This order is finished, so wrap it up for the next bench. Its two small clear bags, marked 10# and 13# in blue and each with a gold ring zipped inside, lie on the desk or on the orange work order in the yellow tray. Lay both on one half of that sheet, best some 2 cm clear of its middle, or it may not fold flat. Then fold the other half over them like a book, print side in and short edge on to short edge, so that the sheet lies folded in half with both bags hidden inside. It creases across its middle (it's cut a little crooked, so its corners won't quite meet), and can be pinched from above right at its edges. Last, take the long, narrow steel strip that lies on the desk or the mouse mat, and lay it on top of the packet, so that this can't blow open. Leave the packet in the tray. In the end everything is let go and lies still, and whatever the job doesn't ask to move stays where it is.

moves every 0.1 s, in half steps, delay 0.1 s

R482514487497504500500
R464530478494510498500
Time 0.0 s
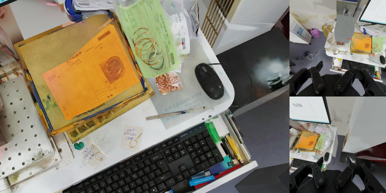C575 R578639336471588538582502557088e651591204 L430640227475589538580497559087e533591118

R443544465491514498500
R428554458488518498500
R422556456488518498500
R442540469492514501500
R444540471492514501500
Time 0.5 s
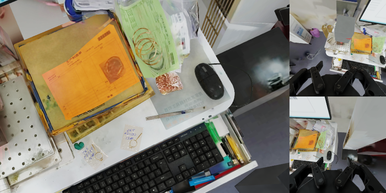C575 R569647330477591536587503550088e649589205 L430640227475589538580497559087e533591118

R439542470490516502500
R429550461489518501500
R442540469492514501500
R441542468492514501494
R436544467490516502494
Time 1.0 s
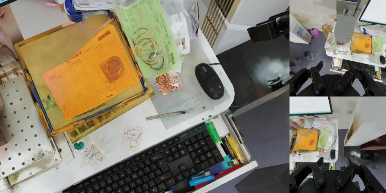C575 R558655323482593533591503541087e645585208 L430640227475589538580497559087e533591118

R429550461489518501495
R442540469490514502500
R441542468489516501500
R435544466489518501500
R424548460487518500500
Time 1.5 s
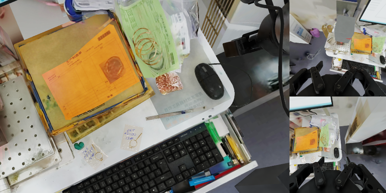C575 R550663318485594530594505534082e641580212 L430640227475589538580497559087e533591118

R435536469490514499500
R433536467489514501500
R429540466487516502500
R421546460486518501500
R433536467489514501500
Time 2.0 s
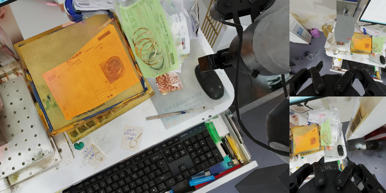C575 R541671311489596526597505525082e634575218 L430640227475589538580497559087e533591118

R432538466487516500495
R427540465487518500495
R420548461486520501495
R435538471489516501500
R434540470487516500500
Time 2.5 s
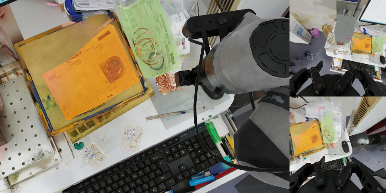C575 R530679304492597522599505516076e625570225 L430640227475589538580497559087e533591118

R431542470487518500500
R420548464484520500500
R435538471489516501500
R434540473487516500500
R432544472488518498500
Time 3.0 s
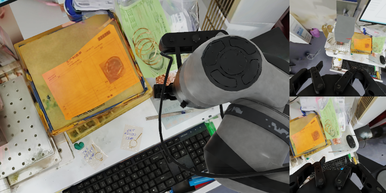C575 R520687298494599516600505507076e615567234 L430640227475589538580497559087e533591118

R425548468488518498500
R437538476491514498500
R434542473488514498495
R429544472488516498495
R421550467488518498500
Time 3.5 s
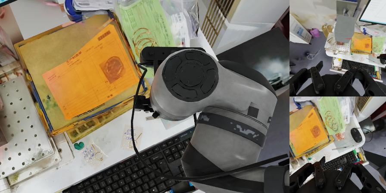C575 R510696291498599511600503497071e604566247 L430640227475589538580497559087e533591118

R434540473487516500500
R431544470486516501500
R431550470484518500500
R425558465486520498500
R438548471487516500500
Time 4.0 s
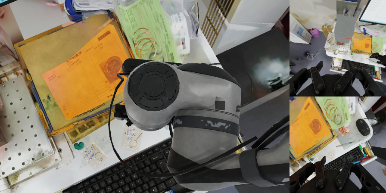C575 R501703286499600507599502488071e596567263 L430640227475589538580497559087e533591118

R447560473488512498500
R456572481493508499500
R460580485496508499500
R466568487496506499500
R475562492
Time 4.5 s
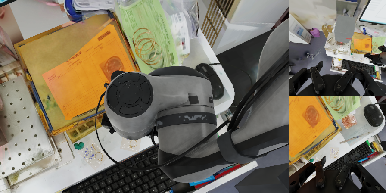C575 R494715282500600502598500483071e586574279 L430640227475589538580497559087e533591118

R479554500
R483548504
R483542504
R486534504
R486526504
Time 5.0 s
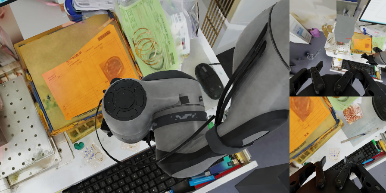C575 R493725281501600499598499482071e579580285 L430640227475589538580497559087e533591118

R486522504
R488520505
R488520505
R488520505
R488516505
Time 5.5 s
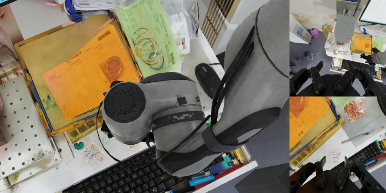C575 R493729281501600499598499482071e577582287 L430640227475589538580497559087e533591118

R488510505
R488504505
R489500507
R489500507
R492500504
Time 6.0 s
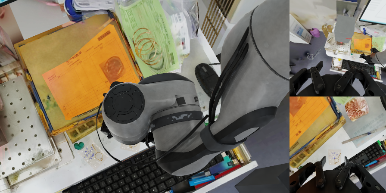C575 R492730281501600499598499481071e576583287 L430640227475589538580497559087e533591118

R495500503
hold
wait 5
R500506497
R498512496
R497516495
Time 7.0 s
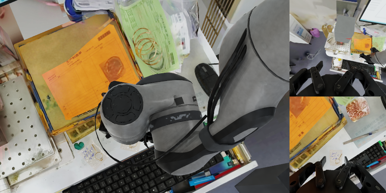C575 R491731281501600501598500481071e575583287 L430640227475589538580497559087e533591118

R495520493
R495518493
R495514496
R497510497
R497508500
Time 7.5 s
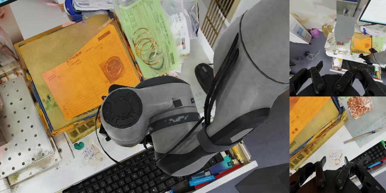C575 R491733280501600500598499481071e573585288 L430640227475589538580497559087e533591118

R500510500
R501512498
R501516498
R503518497
R503520497
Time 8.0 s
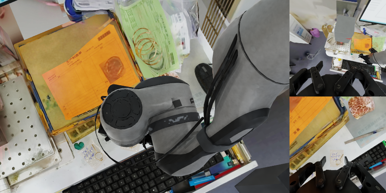C575 R490734281500600501598500481072e573585288 L430640227475589538580497559087e533591118

R500500500500500500500
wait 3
R500498500
R500496500
R500496500500500500460
R500496500500500500460
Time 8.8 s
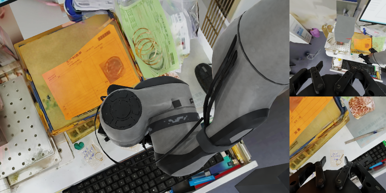C575 R490733281500600501598500481070e573585287 L430640227475589538580497559087e533591118

R503494500500500500460
R507494498498500499460
R510494495498500499460
R512490495497500497460
R512490495497500497460
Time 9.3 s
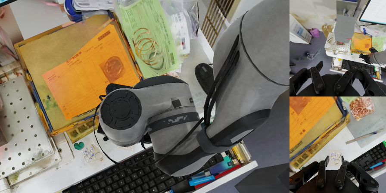C575 R489732281499600502598501481049e573584287 L430640227475589538580497559087e533591118

R512490495497500497460
R512490495
R512490495
R514490496
R514492499
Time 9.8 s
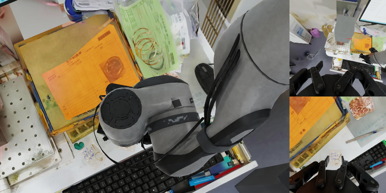C575 R489732280499600501598501481049e574584287 L430640227475589538580497559087e533591118

R512468502
R509444502
R505412504
R503390505
R505414507
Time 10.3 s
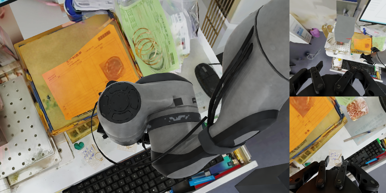C575 R490723280500600498598500481049e578580285 L430640227475589538580497559087e533591118

R508444506507500501490
R509476505
R507494504
R502500504
R499500504
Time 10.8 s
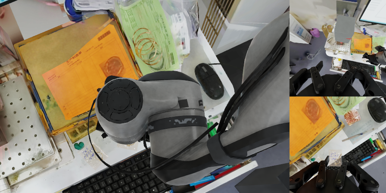C575 R491716280500600501598500481049e583575279 L430640227475589538580497559087e533591118

R496498505
R495498503
R495498503
R495498503
R495498503
R496498502
R494500500
R496500499
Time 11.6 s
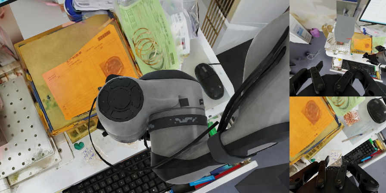C575 R491716281500600502598500481049e583575279 L430640227475589538580497559087e533591118

R496500499
R497500497
R497500497
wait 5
R496478507498510499490
R493454518498520499490
R487456547500528500490
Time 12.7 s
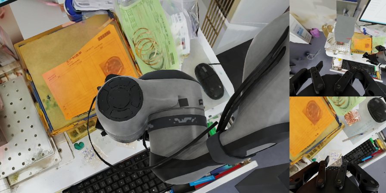C575 R490715281499600501598501479049e583575279 L430640227475589538580497559087e533591118

R483466572501532498490
R484482584501532496490
R482496590498534496490
R476504590497534495490
R472510583494534495490
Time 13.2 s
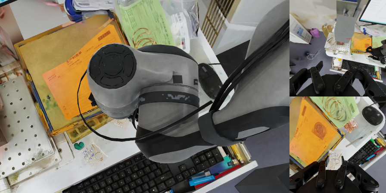C575 R486708294498600503592503461049e585575279 L430640227475589538580497559087e533591118

R469514584494534495490
R466518581494534495490
R466518578494532495490
R464518580494532495490
R464518583494532495490
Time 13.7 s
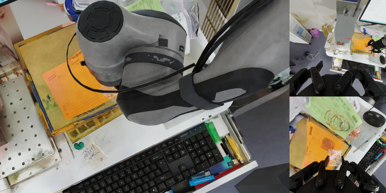C575 R480707313498600502581503442049e581579286 L430640227475589538580497559087e533591118

R464518583494532495490
R467520579494532495490
R468520572494530495490
R473522561494526495490
R476522550494522495490
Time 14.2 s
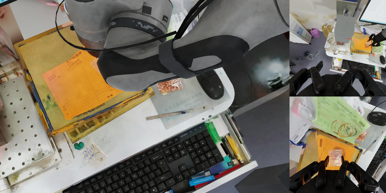C575 R476707327498600502571503429049e577584291 L430640227475589538580497559087e533591118

R481520539495518496490
R486526530495514496490
R489528522495512496490
R493532518495510493490
R496534515495510493490
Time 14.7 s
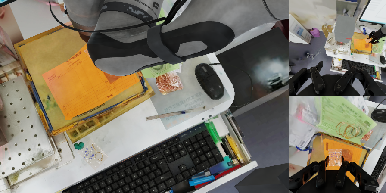C575 R472708334498600502565503424049e574588294 L430640227475589538580497559087e533591118

R497534516495510493490
R497532516495510496490
R498530514495508496490
R499526510495506496490
R500522506497504495490
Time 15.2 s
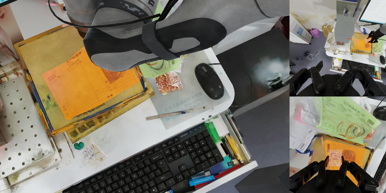C575 R471710336498600501562502421049e573590296 L430640227475589538580497559087e533591118

R503520503497504495490
R504520501497504495490
R504520501497504495490
R503518503
R502514504
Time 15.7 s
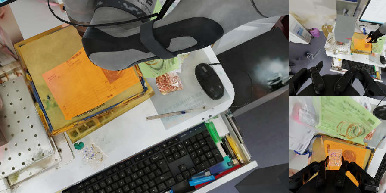C575 R471712336500600500561500420049e572592296 L430640227475589538580497559087e533591118

R500506503
hold
hold
R500496500
hold
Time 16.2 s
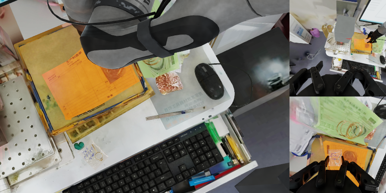C575 R471713337501600499560499420049e571593297 L430640227475589538580497559087e533591118

hold
R504498501
R504498501
R504498501
R504498501
R504498501
R504498501
R504498501
R504498501
R504498501
R504498501
R503498500
R503498500
R504500498
R504500498
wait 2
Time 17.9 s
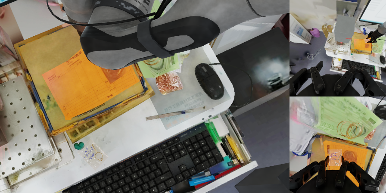C575 R471713337501600500560499420049e571593297 L430640227475589538580497559087e533591118

hold
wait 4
R497508500
R497516500
R497514500499500502517
R496514502500500503517
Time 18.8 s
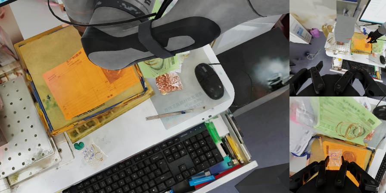C575 R472713336501600500560499420049e571593297 L430640227475589538580497559087e533591118

R493510502500500503517
R490508502500500503513
R490508502
R490506502
R490508502
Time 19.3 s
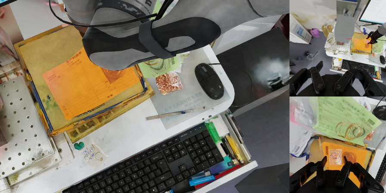C575 R473714336501600500560499420066e571593297 L430640227475589538580497559087e533591118

R492508501
R494508500
R494506500
R497504500
hold
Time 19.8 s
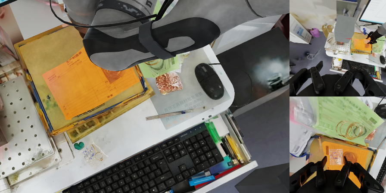C575 R472715337500600500560499420066e571593297 L430640227475589538580497559087e533591118

R496478499500484500500
R495456496500468500500
R494450479500452500500
R498448462498444499500
R505460441500442497500
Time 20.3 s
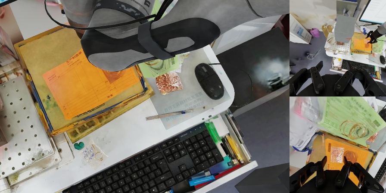C575 R470712336499600500570501429066e571593297 L430640227475589538580497559087e533591118

R511472428498440496500
R517482418500440494500
R521486416500440494500
R520486417501440496500
R519484419500438497500
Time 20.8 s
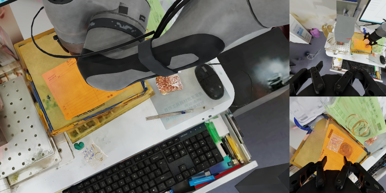C575 R467710322499600500590501457066e572590294 L430640227475589538580497559087e533591118

R517484420500438497500
R514484421501438498500
R513486422501440498500
R513486422503440500500
R510486422503438500500
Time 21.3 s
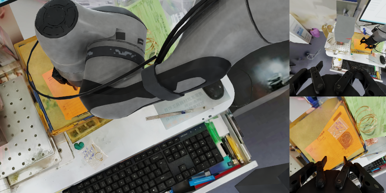C575 R466710306500600499600500494066e572588291 L430640227475589538580497559087e533591118

R510486422503438500500
R510486422503438500500
R509486424503438500500
R511486425503440500500
R509486427503440500500
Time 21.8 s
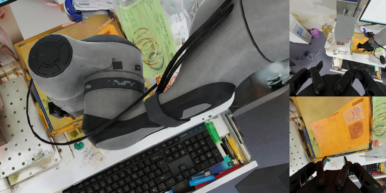C575 R466710292500600499596500526066e571587289 L430640227475589538580497559087e533591118

R509488427503440500500
R508490428503438500500
R507496436503438500500
R508504441503438500500
R507530451500452500500
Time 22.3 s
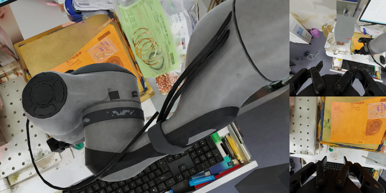C575 R465710278500600500581500558066e570587286 L430640227475589538580497559087e533591118

R506556458500464500500
R503566466500476500500
R501570480498484499500
R499564492498490499500
R499552502500492500500
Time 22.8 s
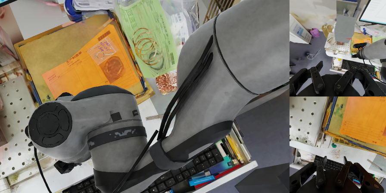C575 R466719270501600500570499571065e566590286 L430640227475589538580497559087e533591118

R496542505
R493532505
R493524502
R493518502
R490516502
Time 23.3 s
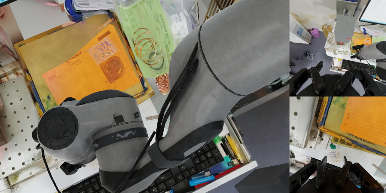C575 R467727270501600500569499573065e563594287 L430640227475589538580497559087e533591118

R490516502
R490516502
R492512504
R492506504
R492502504
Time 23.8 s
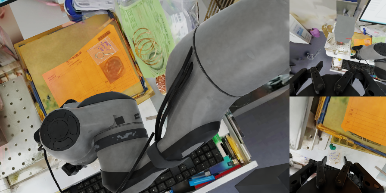C575 R467731270501600500568499573065e561595287 L430640227475589538580497559087e533591118

R490498502
R490498502
R492498504
R496500502
hold
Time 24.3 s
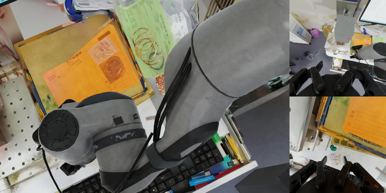C575 R466731270500600500568500574065e561596287 L430640227475589538580497559087e533591118

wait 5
R501504498
R502508494
R502512491
R501512493
R500512494
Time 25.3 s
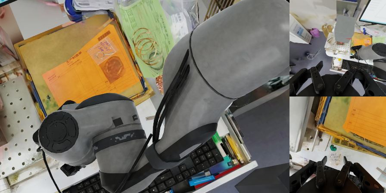C575 R466732270501600501568499573065e560596287 L430640227475589538580497559087e533591118

R497510497
R497510500
R496510499
R500500500
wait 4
R500498500
hold
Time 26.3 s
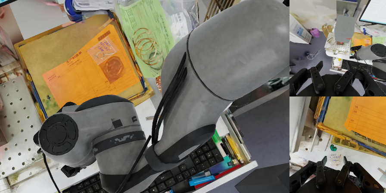C575 R466733270501600501568499573065e560597287 L430640227475589538580497559087e533591118

hold
R504498498500500500460
R504498498501500498460
R504498498501500498460
R509502502501500496460
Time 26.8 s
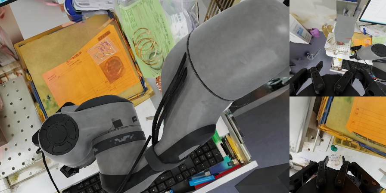C575 R465732269500600501568500573052e560597287 L430640227475589538580497559087e533591118

R510504503501500496460
R510504503501500496460
R510504503501500496460
R510504503
R510504503
R510504503
R510504503
R510478503
R510454503
R509418502
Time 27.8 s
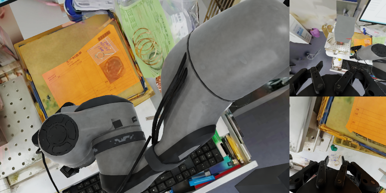C575 R465732270501600502568498573050e561596286 L430640227475589538580497559087e533591118

R504386498
R504398495
R505424497
R510458495
R512480492496496499490
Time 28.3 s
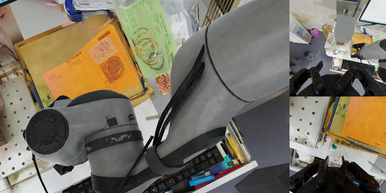C575 R464720270501600503569497572050e564591284 L430640227475589538580497559087e533591118

R511488493496496499490
R508488494494496500490
R504484495
R501486496
R500490497
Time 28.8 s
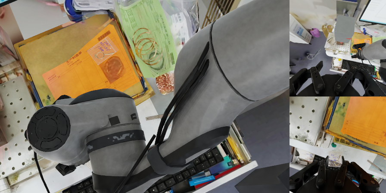C575 R466719270501600501568498573050e565589284 L430640227475589538580497559087e533591118

R500494497
hold
hold
R497504500
R497504500
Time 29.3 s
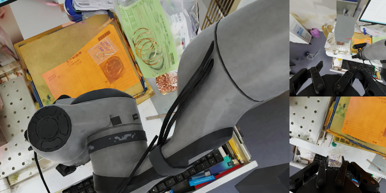C575 R466717270501600501568499573050e566588283 L430640227475589538580497559087e533591118

R496502502
R496502502
R496502502
R497502500
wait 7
R499476504500502500490
R501446508500506500490
R507442538500508500490
R517442567501508498490
R528454581503508497490
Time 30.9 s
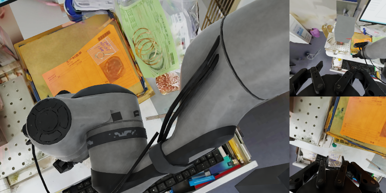C575 R465712273499600500571501571050e569587284 L430640227475589538580497559087e533591118

R536470591501508496490
R540484589501508496490
R540490586501506496490
R542492587501506496490
R539490588503506497490
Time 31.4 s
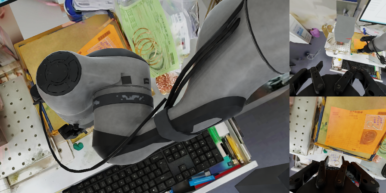C575 R469710289499600500574501567050e573584286 L430640227475589538580497559087e533591118

R537488586503506497490
R534488586503506497490
R534488586501506498490
R533488585501506498490
R530490580501506498490
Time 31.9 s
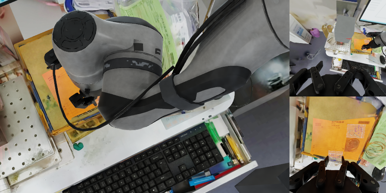C575 R475710306500600500578500563050e577584290 L430640227475589538580497559087e533591118

R523494569501506498490
R515494557
R509494545500504500490
R504494532
R500502521
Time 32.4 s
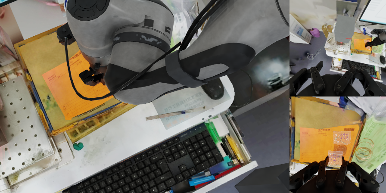C575 R479711318501600500580499560050e579584292 L430640227475589538580497559087e533591118

R497508513
R495514509
R494518508
R494522508
R494524508
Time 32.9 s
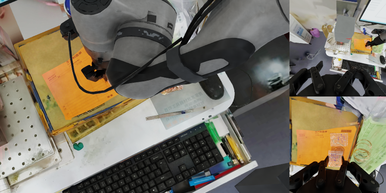C575 R480712321500600500581500559050e579584293 L430640227475589538580497559087e533591118

R494520508
R493514505
R492508504
R492504504
R492502504
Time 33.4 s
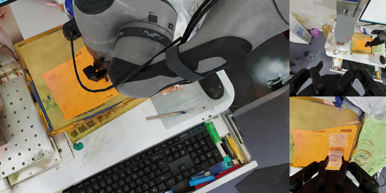C575 R480714321500600499581500559050e578585294 L430640227475589538580497559087e533591118

R492502504
R492502504
R493502505
R495504506
R498502506
R500502503
hold
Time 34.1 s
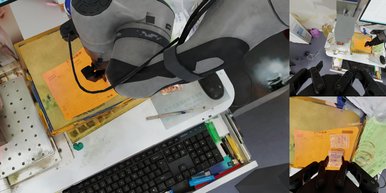C575 R479715321500600500580500560050e577586295 L430640227475589538580497559087e533591118

hold
R503498500
R503498500
R503498500
hold
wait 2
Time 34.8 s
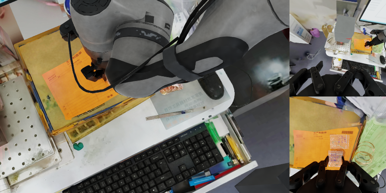C575 R479715322500600500580500560050e577586295 L430640227475589538580497559087e533591118

R501498498500502500515
R501498498500502500515
R501498498500502500515
R501498498500502500511
hold
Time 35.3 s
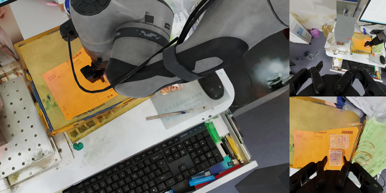C575 R479715322500600500580500560064e577586295 L430640227475589538580497559087e533591118

hold
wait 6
R495474496502502501500
R491448495505504504500
R463448482507506504488
R441458468507506504488
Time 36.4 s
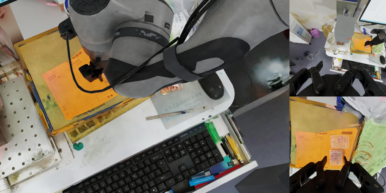C575 R478711322499600502581499558063e577586293 L430640227475589538580497559087e533591118

R431476460505506504490
R421494460505506504489
R418506467505506504490
R417514474506506502492
R410520476506506502490
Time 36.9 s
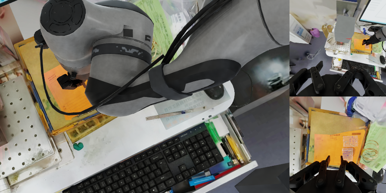C575 R465705312497600506583499555043e572586289 L430640227475589538580497559087e533591118

R412520478505506504490
R415520480505504504491
R432520487
R444526495503504503492
R453532500502504501492
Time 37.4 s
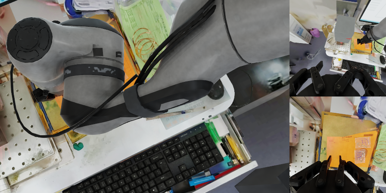C575 R453706307495599509585500553032e566591287 L430640227475589538580497559087e533591118

R459534502502504501494
R463534500503502500500
R467532501
R472530500503502500500
R473528501
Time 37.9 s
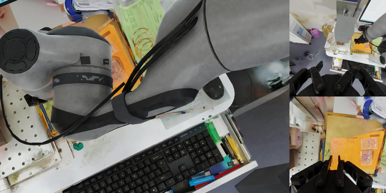C575 R448709305494599511586499552025e561595286 L430640227475589538580497559087e533591118

R475526502503502503500
R475526502
R481524505
R482522506
R486520507
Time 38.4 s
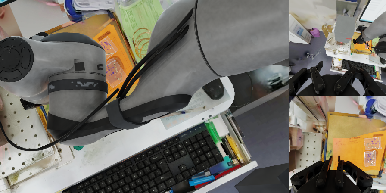C575 R445710304494599512586499551025e559597285 L430640227475589538580497559087e533591118

R488518508
R488518508
R488516508
R488516505
R490512502
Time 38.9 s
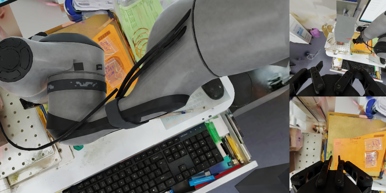C575 R445711305494599512586499551025e559598286 L430640227475589538580497559087e533591118

R492506501
R494502500
hold
hold
hold
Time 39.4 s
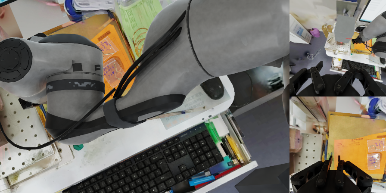C575 R444713305493599512586500551025e557599286 L430640227475589538580497559087e533591118

R503498500
R504498498
R504498498
R504498498
R503498500
R503498500
R504498501
R503498500
R503498500
R503498500
R503498500
R503498500
R500504500
R498508499
R496512499
R494516498
R494522498
R494522498
R494526498
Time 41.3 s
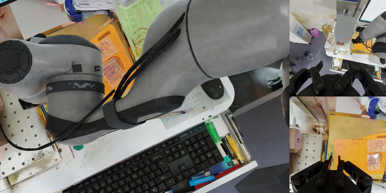C575 R444713305494599513586499551025e557600286 L430640227475589538580497559087e533591118

R494528498
R493524499
R493526499
R493528499
R493530499
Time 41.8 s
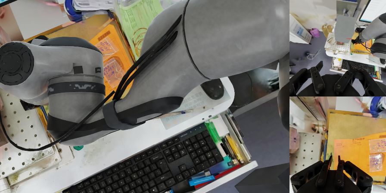C575 R444716305494599513586499551025e556600286 L430640227475589538580497559087e533591118

R494534498
R494538498
R494544498
R500500500500500500500
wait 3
R500502500500500500474
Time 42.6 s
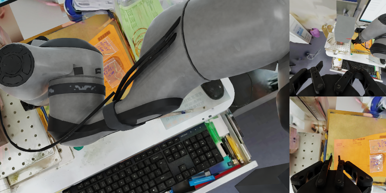C575 R443716305493599513586499551025e556601286 L430640227475589538580497559087e533591118

R500502500500500500474
R501502498500500500476
R501504498498500499486
R501506498498500499491
R501506498498500499491
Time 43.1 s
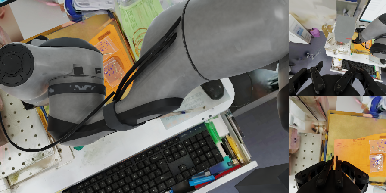C575 R443716305493599513586499551009e556600286 L430640227475589538580497559087e533591118

R501506498498500499491
R501504498
R501504498
R501504498
R501504498
R501504498
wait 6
R504476501
R507450501496500499491
R515422507496498499491
R520398514494496500491
R530384523496494502491
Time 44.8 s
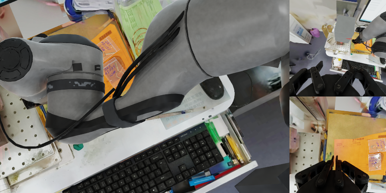C575 R445713305495599511586499551009e558599286 L430640227475589538580497559087e533591118

R541382529496494505491
R554392532491492514491
R565404534488492521491
R577418539483492530491
R585430545480492536491
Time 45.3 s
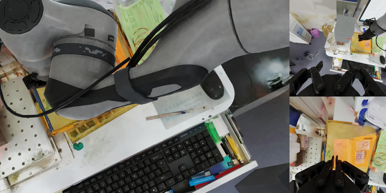C575 R450697311489599503584507553009e568590288 L430640227475589538580497559087e533591118

R592444549481492539491
R595456551482492540491
R595470551483494538491
R595482551485494537491
R591496553486494538491
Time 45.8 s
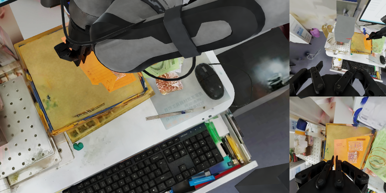C575 R463691321467593483577536553009e586581293 L430640227475589538580497559087e533591118

R587506555486496538491
R583522554486496538491
R574534552485496537491
R558546546491498529491
R540550539495498522491
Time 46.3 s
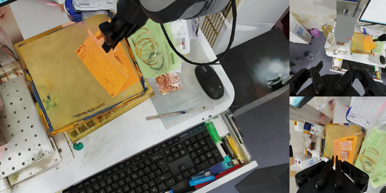C575 R480694330449580469564559549009e600580301 L430640227475589538580497559087e533591118

R527546530500500516491
R510528519502500510491
R506524515504502508491
R506520515505502507491
R507520516506502505491
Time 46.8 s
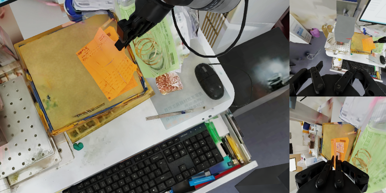C575 R485702333444574464558567547009e606587311 L430640227475589538580497559087e533591118

R509520518506502505491
R510520519506504505491
R512520520506504502491
R512520520506504502491
R512520520506504502491
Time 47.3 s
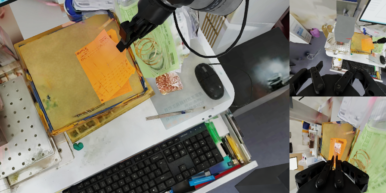C575 R485705334442572463556569546009e608589313 L430640227475589538580497559087e533591118

R512516520507504501491
R510514519507504501491
R509510518508504499491
R506506518508504499491
R506506518508504499491
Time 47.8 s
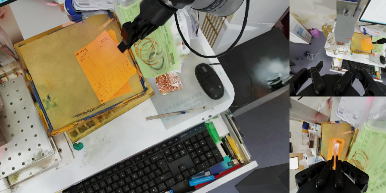C575 R486707334441571462555570546009e608591315 L430640227475589538580497559087e533591118

R506504518508504499491
R507504514507502498491
R508504509
R506502505
R504500501
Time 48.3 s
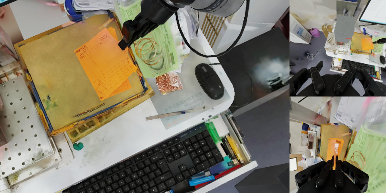C575 R486707336440572465555569547009e608591315 L430640227475589538580497559087e533591118

R503498500
R504496498
R504498498
R504498498
hold
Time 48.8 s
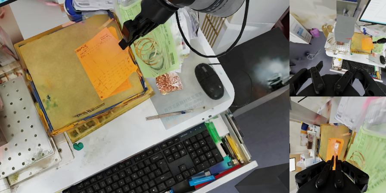C575 R487707336441573466556568548009e608590314 L430640227475589538580497559087e533591118

hold
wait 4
R491500495
R485500493
R481500489
R478500489
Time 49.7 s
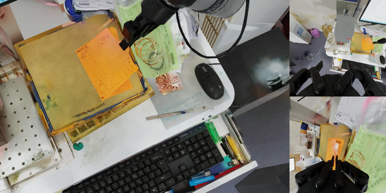C575 R487707336441573466556567548009e607589313 L430640227475589538580497559087e533591118

R481500495
R486500501
R489500507499504502519
R491500508499504502519
R491500508499504502519
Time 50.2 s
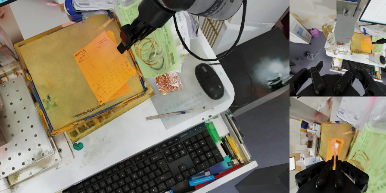C575 R486707334442573465555568549012e606589313 L430640227475589538580497559087e533591118

R491500508499504502511
R489500507
R490500505
R490500502
R492500501
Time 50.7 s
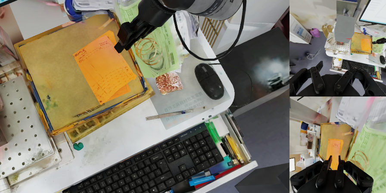C575 R485707335441573466556568548027e606590314 L430640227475589538580497559087e533591118

R494500500
hold
hold
hold
R522476505
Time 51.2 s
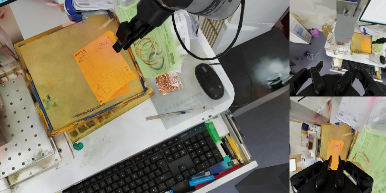C575 R484707335441572465556568547027e607590314 L430640227475589538580497559087e533591118

R542452512
R557444498510486495500
R569442480517472489500
R576454454528460482500
R578466435535454477500
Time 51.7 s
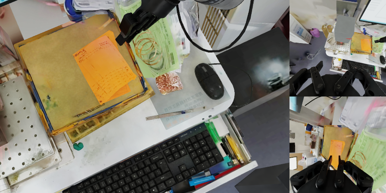C575 R487700337441573464553568551027e609586311 L430640227475589538580497559087e533591118

R584478425536450476500
R592488425538450474500
R596500432538450474500
R598510439540450474500
R597520443540450474500
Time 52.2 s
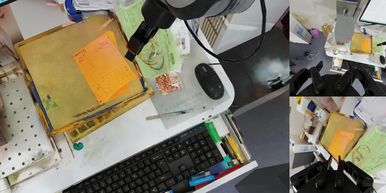C575 R494695323459584466540551576027e606575294 L430640227475589538580497559087e533591118

R596524445539450473500
R596530448538450474500
R595534449538450474500
R594538451539450475500
R592540452540450474500
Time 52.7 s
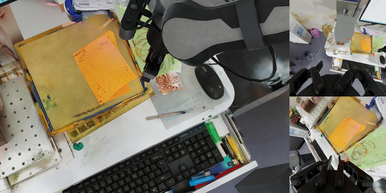C575 R503699311476593473520532593027e603569279 L430640227475589538580497559087e533591118

R590540455542450475505
R588540461543450474505
R584544469545450475505
R580548476543450476500
R572564482537460481500
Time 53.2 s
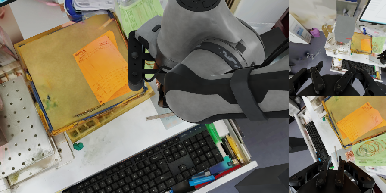C575 R511704301490598486498514599032e599567265 L430640227475589538580497559087e533591118

R566572490529470485500
R552562497517482489500
R536558494508490494500
R519558493498494499500
R514562493
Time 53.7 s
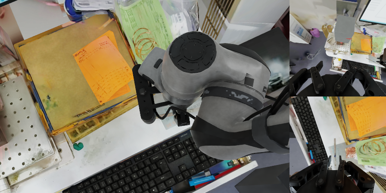C575 R519713299500600502483498598033e599567267 L430640227475589538580497559087e533591118

R512562489494498500500
R510558488
R508546491
R505536494
R504528498
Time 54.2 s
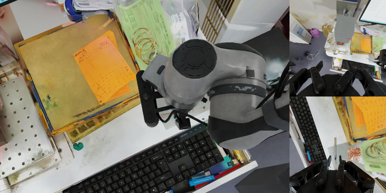C575 R521723298499600500483500599033e598571283 L430640227475589538580497559087e533591118

R503526503
R505524504
R505524504
R506520502
R504514501
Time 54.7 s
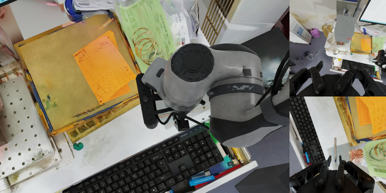C575 R520726297499600499483500599033e596573287 L430640227475589538580497559087e533591118

R506508502
R506506502
R506504505
R507504504
R506504502
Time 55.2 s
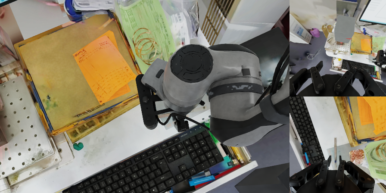C575 R520727297499600499483500598033e596574288 L430640227475589538580497559087e533591118

R504504501
R503502500
hold
hold
hold
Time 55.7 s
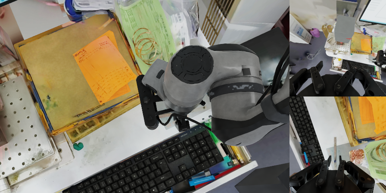C575 R521728298500600500482500598033e595574289 L430640227475589538580497559087e533591118

R500506500
R499512502
R499512502
R496512502
R494510500
R493510502
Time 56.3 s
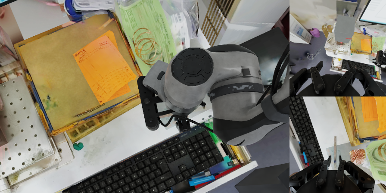C575 R521730298500600500482500598033e595575289 L430640227475589538580497559087e533591118

R493508502
R493508502
R493508502
R494508500
R494508500
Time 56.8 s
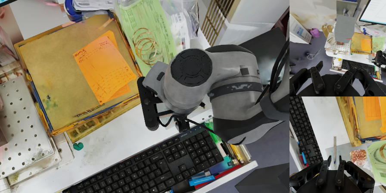C575 R521731298500600500482500598033e594576291 L430640227475589538580497559087e533591118

R494508500
R500500500
R500500500
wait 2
R500502500
hold
R500502500500500500466
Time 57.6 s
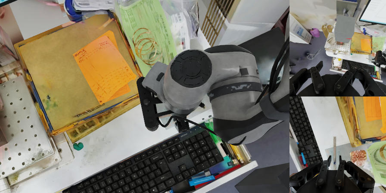C575 R521731298500600501481499598033e593576291 L430640227475589538580497559087e533591118

R500502500500500500466
R503504500500500500468
R504504501500500497477
R504504501500500497487
R506504500500500497491
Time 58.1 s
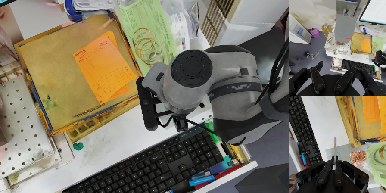C575 R520731298499600501481499598009e594576291 L430640227475589538580497559087e533591118

R504504501500500497491
R506504500500500497491
R504504501
R504504501
R506504500
R506504500
R506482500
R506460500
R506426500
R507394504
R515410510508496496491
R528442513512494495491
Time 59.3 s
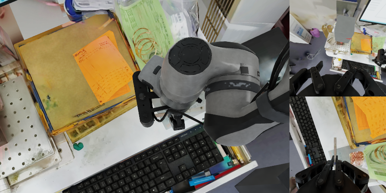C575 R517723296497600495484504599009e597573287 L430640227475589538580497559087e533591118

R535476511514494493491
R532492506508494494491
R525494505505496494491
R517494504504496495491
R512492505
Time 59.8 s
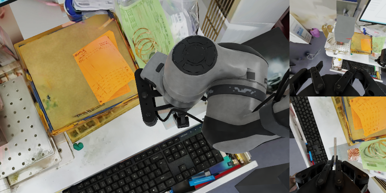C575 R520718297499600499483501598009e599569277 L430640227475589538580497559087e533591118

R507494504
R504494501
R502498501
hold
hold
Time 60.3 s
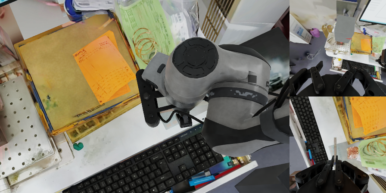C575 R521717298500600502481499598009e599568274 L430640227475589538580497559087e533591118

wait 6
R497502497
R497502497
R497500497
R496500499
R496498499
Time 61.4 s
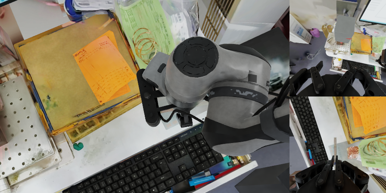C575 R522718298500600501482499598009e599568273 L430640227475589538580497559087e533591118

R497498500
R496498502
R496498502
R496472502
R497466500
R503446505
R511446512508500496491
R502438525512510495491
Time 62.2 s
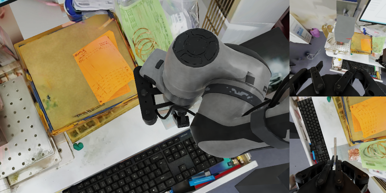C575 R519714296498600495482504598009e599567268 L430640227475589538580497559087e533591118

R489430535514520493491
R471444541511534493491
R457460545505546497491
R454480539503548497491
R462494533498542499491
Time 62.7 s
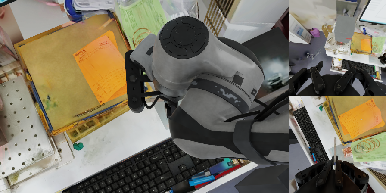C575 R514704302500600503496497600009e597567256 L430640227475589538580497559087e533591118

R448500527492546504491
R437504525489552507491
R430506527489556504491
R426508526492558501491
R423506529494558500491
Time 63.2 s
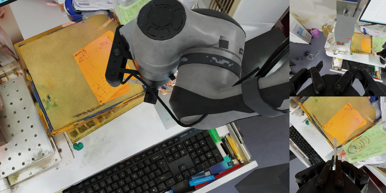C575 R505703309499600503524497597009e599570279 L430640227475589538580497559087e533591118

R423504532496558499491
R425504536497558497491
R425504539497558497491
R424504541498558499491
R424506541498560499491
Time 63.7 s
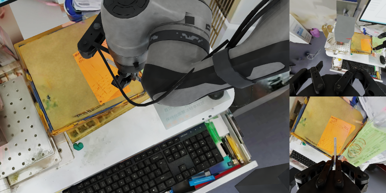C575 R490703316499600501559500581009e592577291 L430640227475589538580497559087e533591118

R427506540500558497491
R444506529500542497491
R450508526500540497491
R457510524500538497491
R459512523500538497491
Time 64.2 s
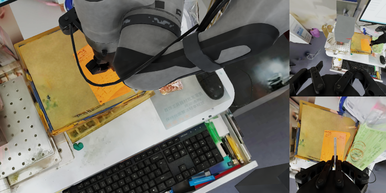C575 R481703322499600500577501563009e585582296 L430640227475589538580497559087e533591118

R470510517500528497491
R480516512501518498491
R486518507503512497491
R492520506503508497491
R490522505503506497491
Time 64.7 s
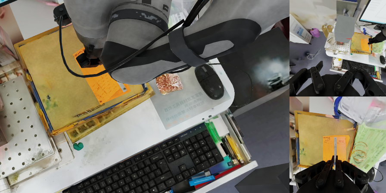C575 R477706324499600500585501553009e581586298 L430640227475589538580497559087e533591118

R490522505501506498491
R490522505501506498491
R490518505501506498491
R490512505503506500491
R492508504
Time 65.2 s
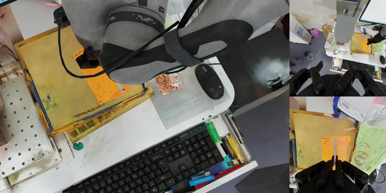C575 R476709325500600500586500552009e580588299 L430640227475589538580497559087e533591118

R493504502
R493502502
R493502502
R493502502
R494502500
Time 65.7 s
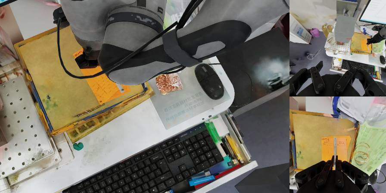C575 R476710325500600500586499551009e579589300 L430640227475589538580497559087e533591118

hold
hold
hold
hold
hold
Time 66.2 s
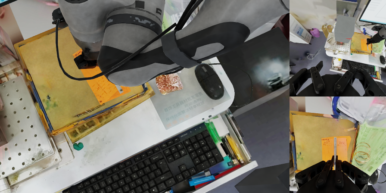C575 R475710325500600501587499550009e579589299 L430640227475589538580497559087e533591118

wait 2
R500500500500500500515
R501500498500500500515
R501500498500500500515
R501500498500500500507
hold
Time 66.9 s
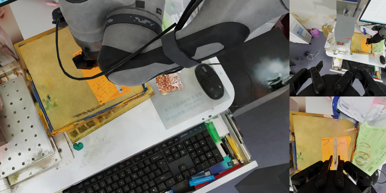C575 R475710325500600501587499550024e579589299 L430640227475589538580497559087e533591118

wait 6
R503472500
R504444498
R519406484500500500517
R536376470498500499517
R562366448497498497539
R587370434498496496530
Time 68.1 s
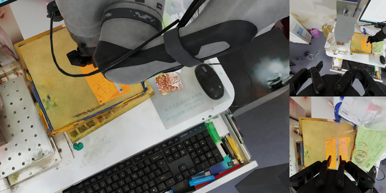C575 R474697323498600501587501548042e583583294 L430640227475589538580497559087e533591118

R604380426500496494540
R615388422501496493537
R597422443501496493528
R575454467502496494519
R553482484500496494511
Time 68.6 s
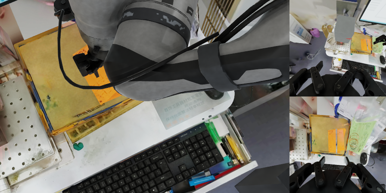C575 R484680313498600501587501549081e592571279 L430640227475589538580497559087e533591118

R537498490497496495500
R528502492495498496500
R522500492494498498500
R516496493
R511492493
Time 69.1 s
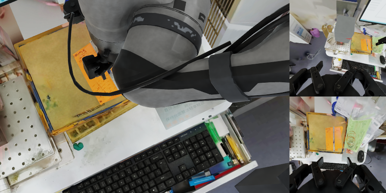C575 R488679312499600501587500549087e595569273 L430640227475589538580497559087e533591118

R505492494
R501494496
hold
hold
hold
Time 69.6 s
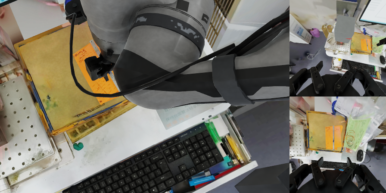C575 R490678311500600501587499550087e595569272 L430640227475589538580497559087e533591118

hold
hold
hold
hold
hold
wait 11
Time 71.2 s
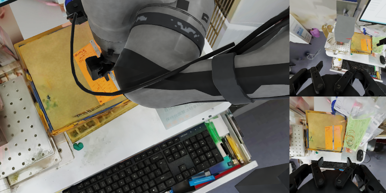C575 R490679311500600501587499550087e595569272 L430640227475589538580497559087e533591118

hold
hold
hold
hold
hold
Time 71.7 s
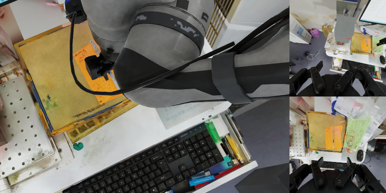C575 R489678311500600501587500550087e595569272 L430640227475589538580497559087e533591118

hold
hold
hold
hold
hold
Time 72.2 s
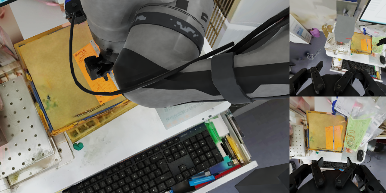C575 R489678311500600501587500550087e595569272 L430640227475589538580497559087e533591118

done
